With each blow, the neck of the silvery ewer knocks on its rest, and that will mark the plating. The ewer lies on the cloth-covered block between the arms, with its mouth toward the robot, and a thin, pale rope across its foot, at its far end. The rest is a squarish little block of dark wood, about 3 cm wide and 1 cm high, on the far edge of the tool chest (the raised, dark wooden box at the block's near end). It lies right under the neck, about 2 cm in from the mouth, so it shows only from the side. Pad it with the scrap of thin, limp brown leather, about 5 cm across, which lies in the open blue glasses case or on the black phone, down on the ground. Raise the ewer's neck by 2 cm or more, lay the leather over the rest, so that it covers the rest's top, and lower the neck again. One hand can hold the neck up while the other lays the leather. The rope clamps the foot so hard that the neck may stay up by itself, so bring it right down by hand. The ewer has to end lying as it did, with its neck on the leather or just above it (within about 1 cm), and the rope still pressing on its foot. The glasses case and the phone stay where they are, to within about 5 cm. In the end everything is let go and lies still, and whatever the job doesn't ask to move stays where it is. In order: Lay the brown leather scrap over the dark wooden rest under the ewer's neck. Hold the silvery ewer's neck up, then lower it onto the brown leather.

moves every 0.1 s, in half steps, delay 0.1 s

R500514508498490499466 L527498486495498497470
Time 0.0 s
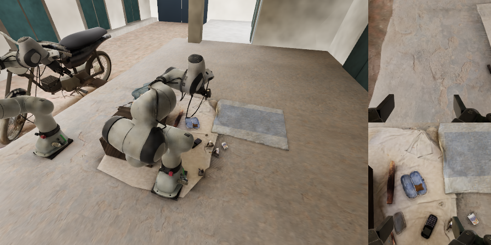C539 R525646485515587547595501467088e459602349 L272647568518587545595498467087e238603420

R501528518495480495466 L555496474493496496470
R501538527492470494468 L578494461488494493471
R503544534492466494483 L593490453486494494488
R504546538492464494500 L596486450485494492500
R506546538492462492500 L594482451485496492500
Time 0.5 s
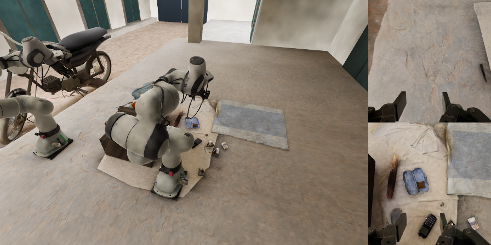C539 R525652488511589545598497481054e463598351 L284647563518589541596494471057e237603420

R508544537492462492500 L593482453485496492500
R508544537490462493500 L593482453483494492500
R510540537492464492500 L593484455483494492500
R511538539491464490500 L595486455481494491500
R513536538491462490500 L598486456481494491500
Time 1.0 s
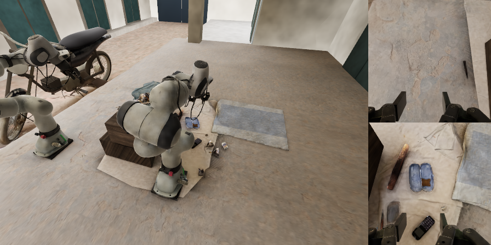C539 R524661493505591542600494501054e472591356 L298646555521591537596488475057e237602421

R513534538491462490500 L598486456481494493500
R513536540489462491500 L598486456481494493500
R513536540489464491500 L599486453481496493500
R514536542489464491500 L597486454481496493500
R516538541491464490500 L597486454481496491500
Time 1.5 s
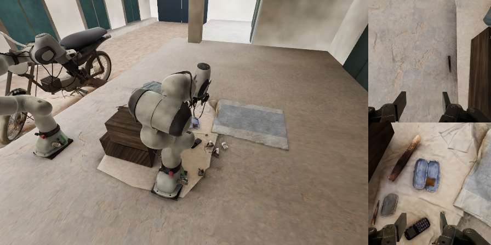C539 R524669498500593538597491524054e480585364 L315644548524592531596482481057e237599425

R516538541491464490500 L599486453479494491500
R517538539491464490500 L597486454479494493500
R515538539491462490500 L599486452479494493500
R516538541491462490500 L599486452479496493500
R516538541491464490500 L599486452481496493500
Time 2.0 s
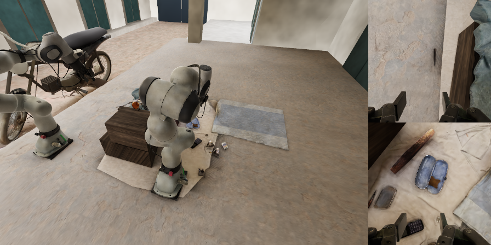C539 R525678504496595531588489547054e488579377 L333643539528593523596475487057e240593430

R516540541491464490500 L599486452481496493500
R516540541491464490500 L599486452479494493500
R516540541491464490500 L599486453479494491500
R514540544491464490500 L599486453479494491500
R512540544492464492500 L601486453481496491500
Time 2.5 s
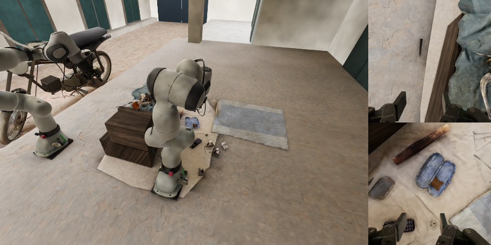C539 R525685509494597525576488564054e492576388 L348641532531594517595470493057e244589434

R512540544492464492500 L601484453481496491500
R511542545492464494500 L604484454481496491500
R511542545492464494500 L604484456483494490500
R509540545492464494500 L605484458483494490500
R509540547492466494500 L605486458483494490500
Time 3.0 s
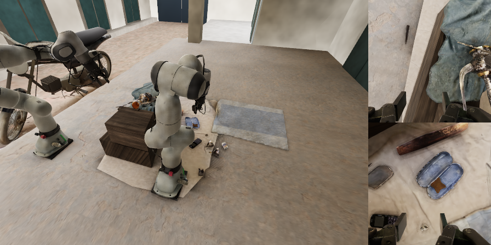C539 R526693514494598518559489580054e494575403 L364640523534594510594466499057e249585440

R509542547492466494500 L607488460483494490500
R511542547492466494500 L606488462483494490500
R513544546492464494500 L606492464483496492500
R513546546492464494500 L607494466485496492500
R512546544492464494500 L605496466485496492500
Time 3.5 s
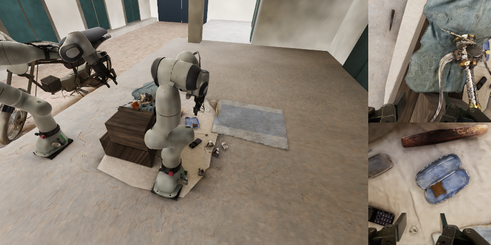C539 R526701519495599511540492591054e492575418 L380640515537593505593462505057e254581447

R511552545492466492500 L607500468485496492500
R511556545492466492500 L607502468486496494500
R509558545492466494500 L606504470488496493500
R507570546492464494500 L605508473490498494500
R509576545494466493500 L596512479493498498500
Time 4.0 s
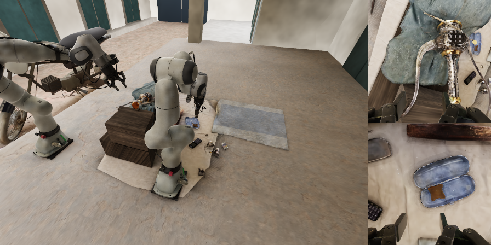C539 R527711525497600504519497598054e488579433 L398642508541591500591459510057e263578456

R509574541494470493500 L585510484493500498500
R512568534495478495500 L574508490
R512554528498484499500 L563504495
R511542524500490500500 L551502498
R509532518502492501500 L543500498
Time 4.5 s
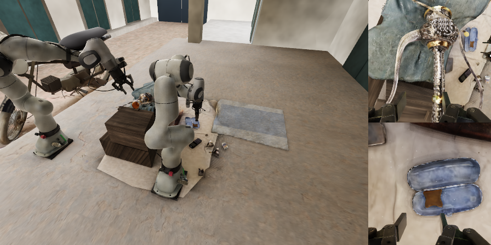C539 R528725529501600499503501600054e484585447 L411646504541591498590459511057e270576467

R506518515502494501500 L533496499
R504514513 L529496498
R504512513 L527496499
R504516513 L527498499
R506518513 L527498499
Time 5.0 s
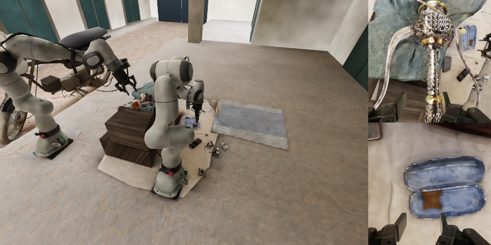C539 R528728530501600499502501600054e484587451 L414647503542591498590459511057e273576472

R506520513 L527498501
R506516513 L523496502
R506510513 L519494503
R504504513 L516492504
R504500513 L511492503
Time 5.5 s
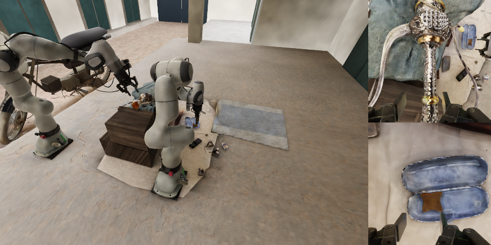C539 R528731530501600498501501600054e484588452 L417648503542591497590459512057e274576475

R503498512 L509492504
R505500509 L509492504
R504500505 L509492502
L507494502
L504498501
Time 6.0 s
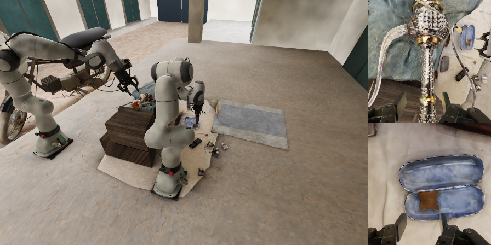C539 R529731531500600500501500600054e485589453 L418647503542591498590458512057e274576476

hold
hold
hold
hold
hold
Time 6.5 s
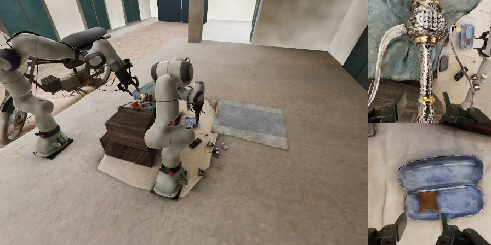C539 R528731531500600500501500600054e485589453 L418647503542591497590458512057e275576478

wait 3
R497520505500496500500 L507520496
R496540507500492500500 L516542491
R494554510500490500500 L525558487
R498560509498490499500 L529570484498500499500
R502552508498492499500 L529570486
R502544508 L527564486494500500500
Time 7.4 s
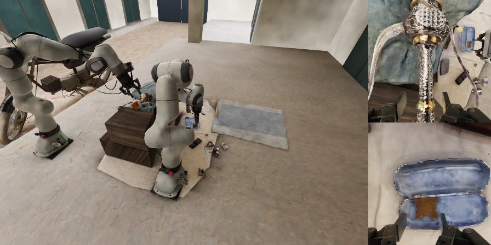C539 R527739532500600500496500600054e485592457 L421654502542591501590458512057e277577485

R502532508 L525556485494502500500
R502524506 L523550485494502500500
R501514504 L515536487
R501510504 L514530490
R501508504 L512526492
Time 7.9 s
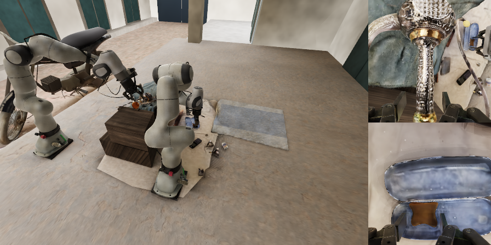C539 R527743533501600499495501600054e485595461 L425661501542591499590458513057e281578494

R501508502 L511522495
R501508502 L510522493
R501508502 L510522493
R501508502 L510520493
R501506502 L509514493
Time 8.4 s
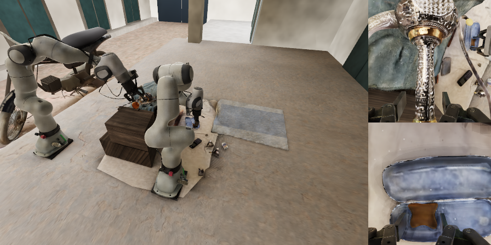C539 R527745533500600499495501600054e485596462 L426664501542591499590458513057e282580496

R501506502 L507510494
R501506502 L505508496
R501506502 L505506496
R501506502 L505506495
R501508502 L505504495
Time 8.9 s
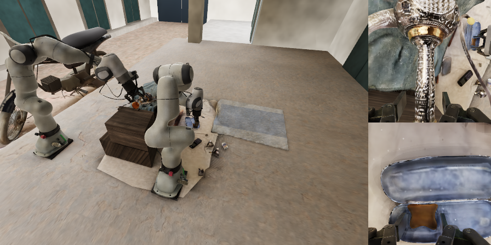C539 R527745533500600499495501600054e486596462 L426666501542591498590458513057e283580497

R501508502 L503504495
R501508502 L502502499
R501508502
R501508502
R501508502
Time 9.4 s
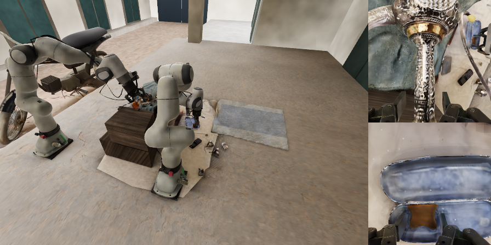C539 R527745533500600500495500600054e486596462 L427666500542591498590459513057e284580498

R500508500
R500508500
R500508500
R500508500
R500508500
R500508500
R500508500
R500508500
R500504500500500500486 L500498500500500500460
R500502500500500500486 L502498499500500500460
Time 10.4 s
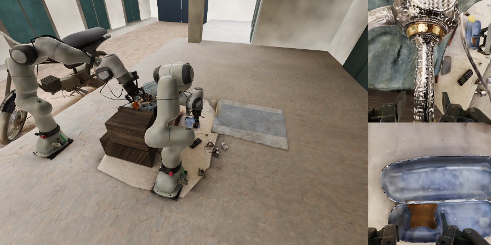C539 R527745533500600500495500600053e486596462 L427666501542591498590458513057e284580498

R500504500500500500488 L502498499500500500460
R498502494 L500500500500500500460
R498502494 L500500500500500500470
R498502494 L500500500500500500469
R498496494 L500496500498500501469
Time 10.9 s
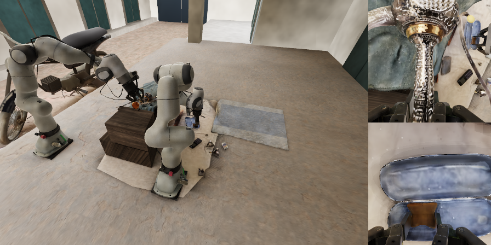C539 R528745534500600500495500600040e486596462 L427666501542591498590458513030e284580498

R498488494 L501492502496500501490
R498474494 L500484508488500501490
R498458494 L502474514482500501490
R498442494 L501466518476500503490
R498432492 L499466519476500503490
R497426488 L499468519478500502490
R496436485 L498476515482502501490
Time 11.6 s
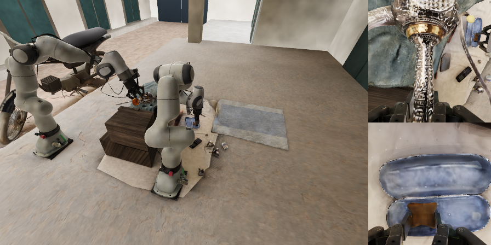C539 R528742535500600501494499600040e486595461 L427663502542590491590460516030e284581500

R493442481 L497480511485502500490
R492450479 L496484509488502501490
R494454477 L496484509490502501490
R494454477495502497500 L496484509490502501490
R493454475495502497500 L496484509490502501490
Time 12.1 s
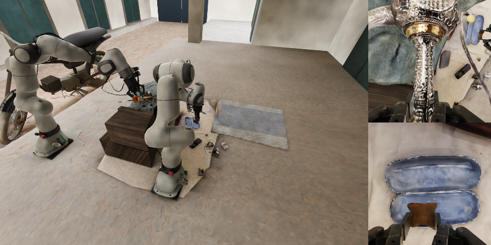C539 R528736536499600502493498600040e487592458 L428661504541590486590461519030e284581502

R493452475495504497500 L494484510490502501490
R491456476495504497500 L494486510492502500490
R491462474496504499500 L494486508492502500490
R491468474496504499500 L494488508494502500490
R492472471495504497500 L494488508494502500490
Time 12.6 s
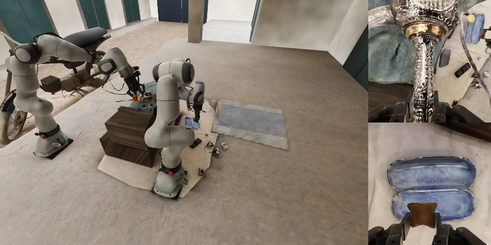C539 R528733536499600502493498600040e486591456 L428660504541590484590462520030e284582503

R492474471495504497500 L494488508494502500490
R492474471495504497500 L495490505
R491474476 L497492505
R493480483 L497496503
R495486491 L499496502
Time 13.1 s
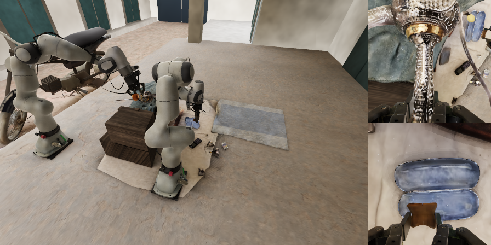C539 R528731534500600500494500600040e486589454 L427659505541589481590462520030e283582504

R501496498
R502502501
R504506505
R504508505
R504506505
R504506505
R504506505
R504506505
R504506505
R504506505
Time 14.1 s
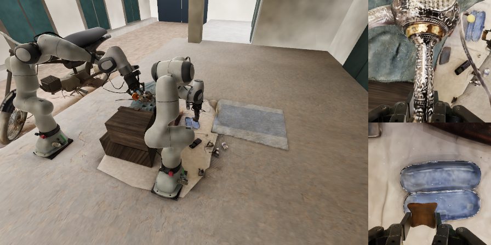C539 R527729532500600500495500600040e486588451 L427659505541589481591462520030e283582504

R504504507
R504502507
R502500508
R502500506
R501500504
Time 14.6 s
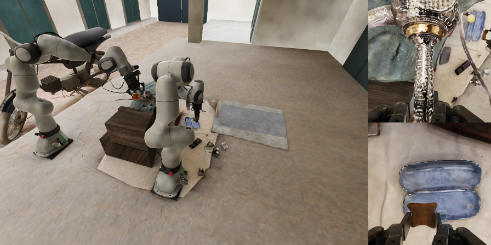C539 R527729533500600500494500600040e486588452 L427659505541589481591462520030e283582504

hold
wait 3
R489468470501516504500
R477436440504530507500
R466402410505542511500
R453376384508546514500
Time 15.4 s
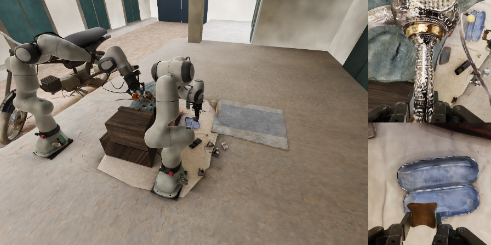C539 R528727532501600500504500600040e486587449 L427659505541589481591462520030e283582504

R450396398507534517500
R441394392509534518500
R440398388509538518500
R437392380509544518500
R434384375510546520500
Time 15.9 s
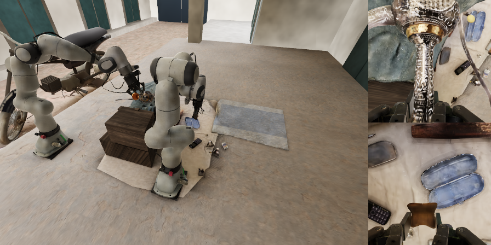C539 R524710517497600504530497595040e489577424 L427659505541589481591462520030e283582504

R445410401509532516500
R447408399511532516500
R448406396510536514500
R445398387510544514500
R444386381510546514500
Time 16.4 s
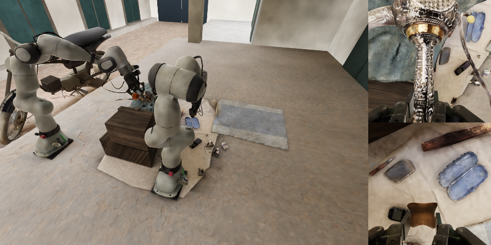C539 R518693502491599509555497584040e491576393 L427659505541589481590462520030e283582504

R439384378514548513500
R435388379516548512500
R426400384518548512500
R419410390518548512500
R406422402520548511500
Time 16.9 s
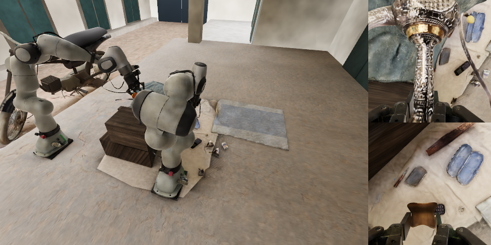C539 R511672484490598516579498561040e482588360 L427659505541589481590462520030e283582504

R396430411520548511500
R393444424522544511500
R396456432521542509500
R410472446519534507500
R410480453519532507500
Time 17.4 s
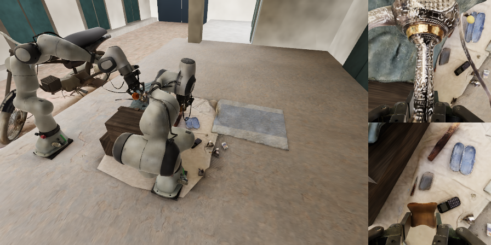C539 R496659470494596527594496533040e469612338 L427659505541589481590462520030e283582504

R407484458519532507500
R413488462519528507500
R409490463518528505500
R403492465520530505500
R402494469520528505500
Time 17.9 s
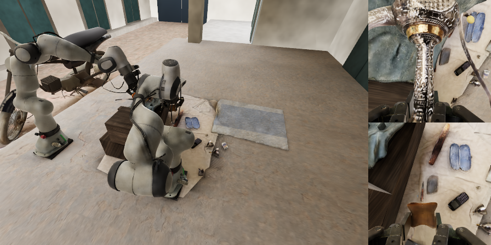C539 R480653463501594535600496509040e463634330 L427659505541589481590462520030e283582504

R399496472520528505500
R397498473520526505500e593596468
R392498472519524507500e620568468
R382500473517518510500
R379498478515516510500
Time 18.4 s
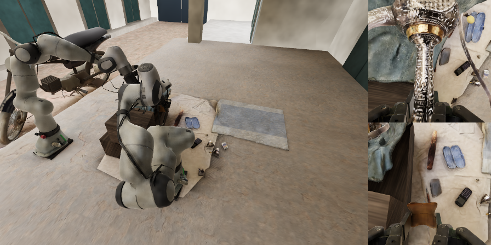C539 R463652460511589543599494486040e467647326 L427659505541589481591462520030e283582504

R384496485515516508500e557506494
R421496493512512505500e543492498
R420498497509510504500
R409504501504508507500
R390508502504508507500e521430509
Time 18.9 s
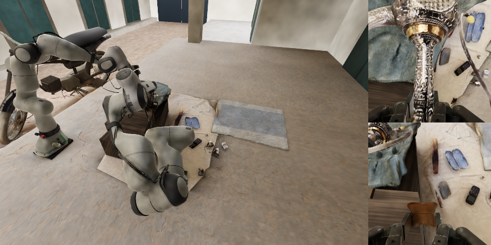C539 R450651458516585550597496475040e477648324 L427659505541589481591462520030e283582504

R411508502500504506500e528424511
R405510504498502507500
R405514504496498507500
R406514506498498507500e507418517
R428514504497498505500e509432516
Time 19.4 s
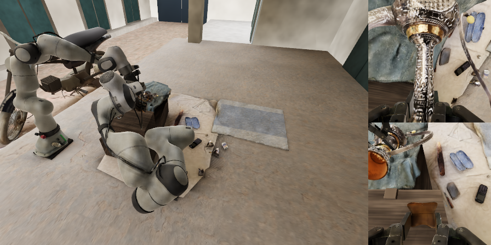C539 R436651460519582553595498469040e478639326 L427659505541589481591462520030e283582504

R437514503495498505500
R444514501495496505500
R449512502495496505500
R452510501495496505500e501460512
R463508500496496507500e503466512
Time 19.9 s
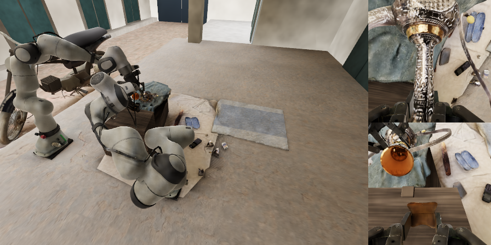C539 R426652462520582554595498468040e477631328 L427659505541589481591462520030e283582504

R467508501496496507500
R469508500495496505500
R469508500497496505500
R469508500497498505500
R469508500497498505500
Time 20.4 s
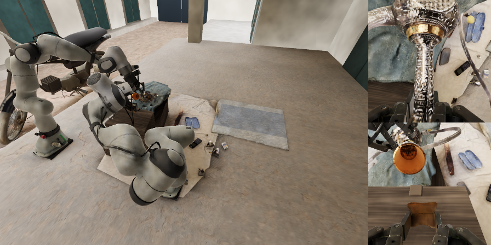C539 R422653463520582554595498468040e476627329 L427659505541589481591462520030e283582504

R475506501495498505500
R480504502495498505500
R484504500495498505500
R488504501495498505500
R488504501495498505500
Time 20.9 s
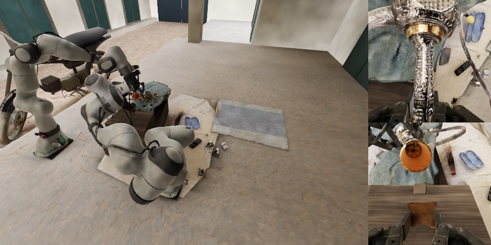C539 R420653462520582554595498469040e476626330 L427659505541589481591462520030e283582504

R490502501495498505500
R490502501497498505500
R494500502
R496500501
hold
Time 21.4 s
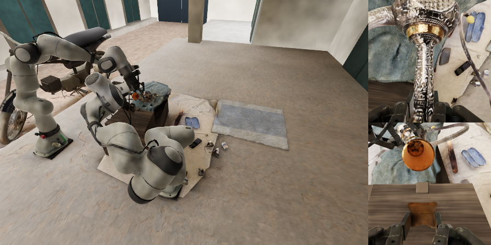C539 R419653463518583553595500468040e475626330 L427659505541589481591462520030e283582504

hold
hold
hold
R508508527
R512514549
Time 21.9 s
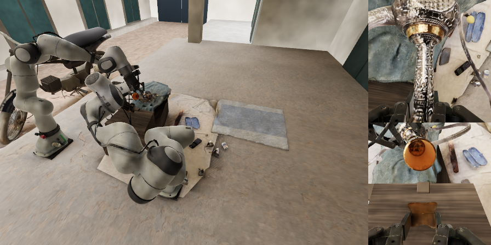C539 R419653463517583553595500469040e474625330 L427659505541589481591462520030e283582504

R514518550
R519524553
R515526548
R513524538498498501500
R511526530
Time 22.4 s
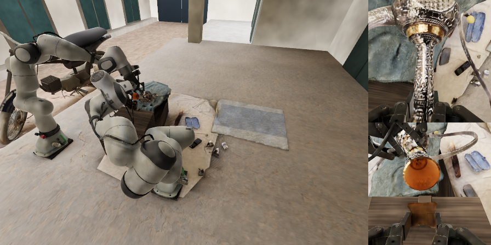C539 R420655472517583553595500470040e470621332 L427659505541589481591462520030e283582504

R511526524
R509524518
R509522516
R508522514
R510524512
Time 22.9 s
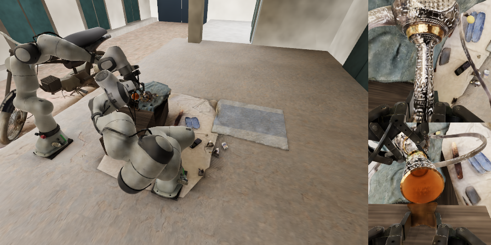C539 R421657476516583553596501470040e467618335 L427659505541589481591462520030e283582504

R510526512
R508522508
R507516504
R507512502
R506510500
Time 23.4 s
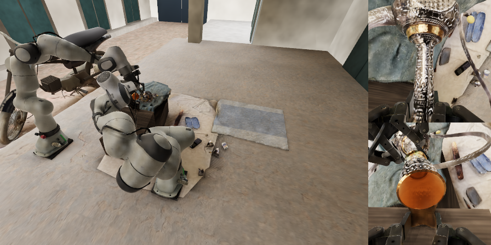C539 R422659478516583553595501470040e466617335 L427659505541589481591462520030e283582504

R506510500
R506510500
R504510501
R504506499
hold
hold
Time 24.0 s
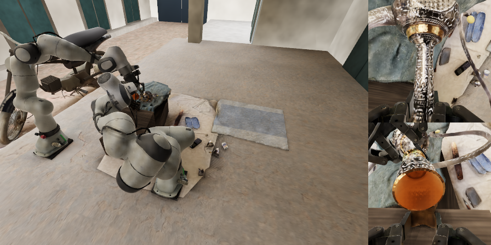C539 R422661478516583553595500470040e466617335 L427659505541589481591462520030e283582504

hold
hold
R499498498502500499515
R499498498502500499515
R499498498500500500513
hold
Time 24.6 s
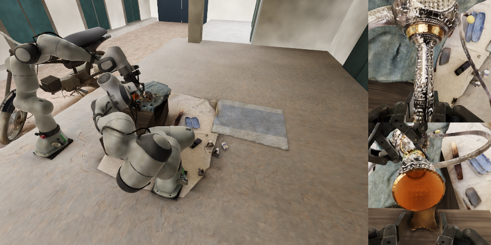C539 R422661479517583553595500470054e466617335 L427659505541589481591462520030e283582504

R497488490
R496480485
R492460471
R491440461
R492416448
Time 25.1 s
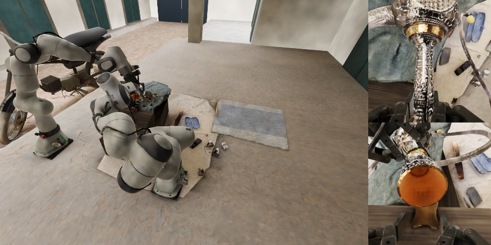C539 R420659476515584553596501472055e468618335 L427659505541589481591462520030e283582504

R491398440
R495392439503504495500
R498394440505504495500
R505422459505506495500
R512450478503508495500
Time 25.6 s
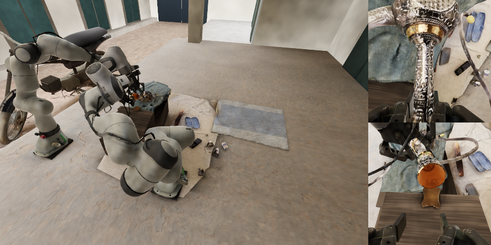C539 R416645467513584553597501474055e471620333 L427659505541589481591462520030e283582504

R521474492503510495500
R523484500503510495500
R523486502503510495500
R523486502503510495500
R516486500501508498500
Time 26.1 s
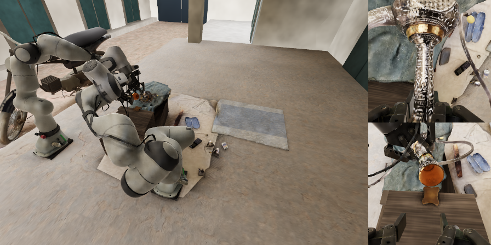C539 R416642465514583553596500474055e471621332 L427659505541589481590462520030e283582504

R510488499502506499500
R504492501
R502496501
hold
hold
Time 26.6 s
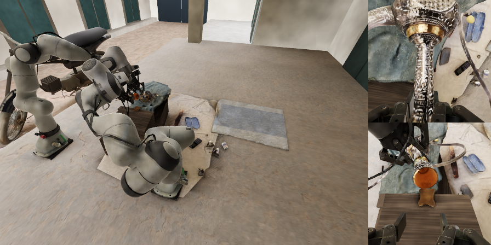C539 R418640465516583553596500471055e471621332 L427659505541589481590462520030e283582503

hold
L498506494506500500490
L497514490510502499490
L496522485516502498490
L493528481522502498490
L491530482525502499490
L489528484527500501490
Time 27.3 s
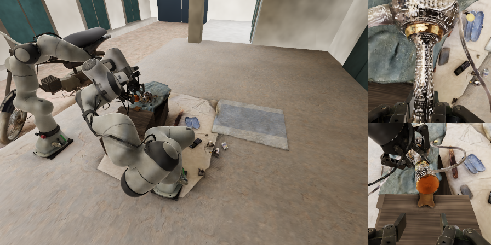C539 R418640465516583554595500470055e471621332 L428661503543589483590460518030e283581503

L490524488523500502490
L491520490521498502490
L492516494519498501490
L492512494517498501490
L493512496515498502490
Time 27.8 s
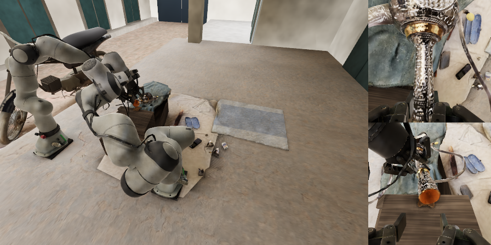C539 R418640465516583554595500470055e471621332 L427664501543590490590458514030e283581500

L493510496515498502490
L493512496515498502490
L490512494515498502490
L490514494517500501490
L490516494517500501490
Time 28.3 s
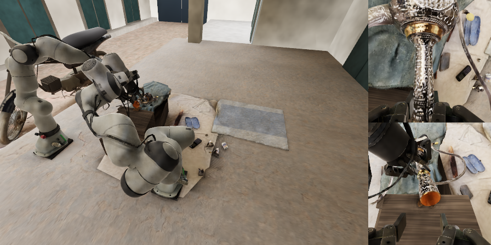C539 R418640465517583554595500470055e471621332 L428665501543590493590458513030e284580499

L490518493517500501490
L490518493517500501490
L490516493515500502490
L490516494513500503490
L490514494511500503490
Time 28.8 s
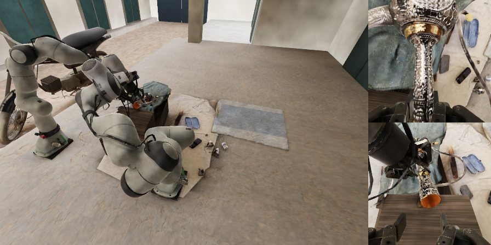C539 R418640465517583554595500470055e471621332 L427666500544590497589457512030e284580498

L490514494511500503490
L490514494509500504490
L490514494509500504490
L490514494507500502490
L492514494
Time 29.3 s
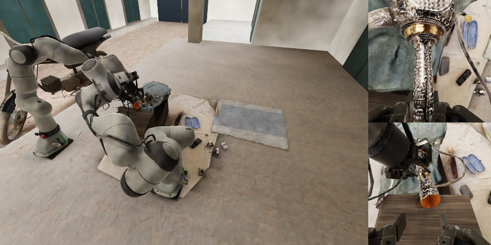C539 R418640465517583554595500470055e471621332 L427666500544590500589456510030e284580497

L492514494
L492514492
L492514492
L492514492
L492514492
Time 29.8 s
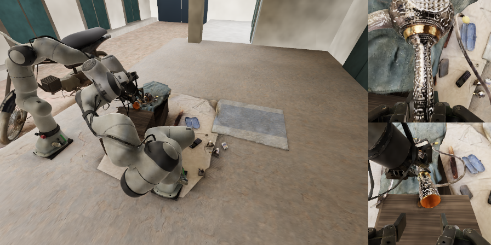C539 R418640465517583554596500470055e471621332 L427666501544590502589456509030e284580495

L492514492
L495508495499500502533
L500502500500500500533
L500500500500500500533
L502496499499500498525
L503482503499498498512
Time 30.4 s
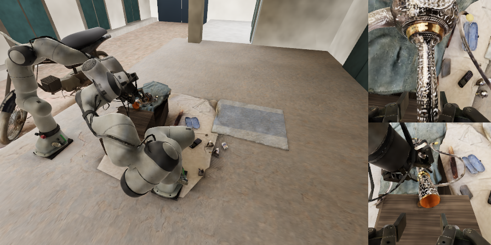C539 R418640465517583554596500470055e471621332 L426668500543590502590457508062e283580495

L502472506
L497460505
L493452504
L485442504
L478436504
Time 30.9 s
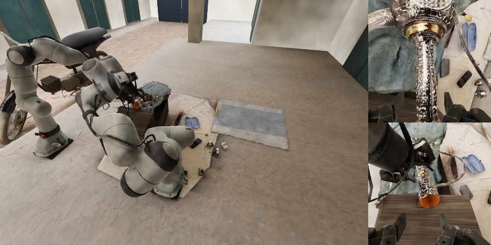C539 R418640465517583554596500470055e471621332 L426666500545589503589455508063e282579493

L466424503
L459416501
L452406499
L448400498
L460422497
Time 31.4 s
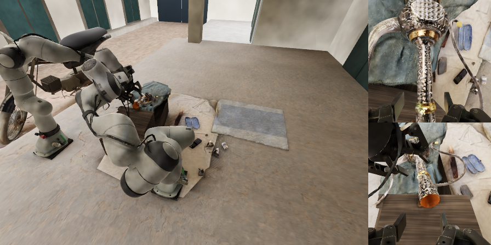C539 R418640465517583554596500470055e471621332 L422654500545589502589455509063e277576483

L472446497
L486470496
L495488495494504502500
L499494496492504500500
L501492496492504500500
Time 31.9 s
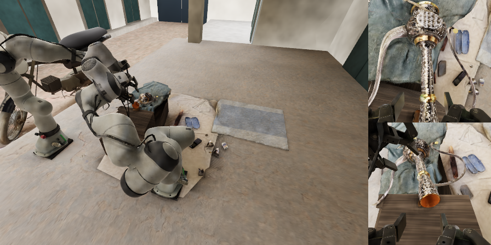C539 R418640465516583554596500470055e471621332 L417647500545589506589455509063e272576472

L501490496494502500500
L501490496
L502490493
L503490495
L503492497
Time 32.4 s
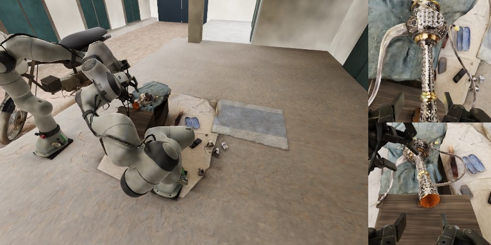C539 R418640465516583554596500470055e471621332 L417646500545589502589455509063e272576473

L501496498
hold
hold
hold
hold
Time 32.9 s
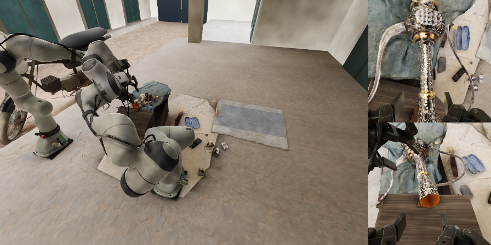C539 R418640465516583554596500470055e471621332 L418646500545589502589455509063e272576472

hold
hold
hold
hold
hold
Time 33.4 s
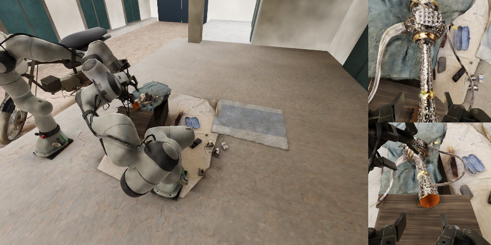C539 R418640465517583554596500470055e471621332 L418646500545589502589455509063e272576472

hold
hold
hold
hold
hold
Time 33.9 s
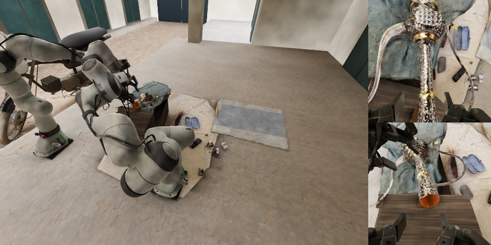C539 R418640465517583554596500470055e471621332 L418646500545589502589455509063e272576472

done
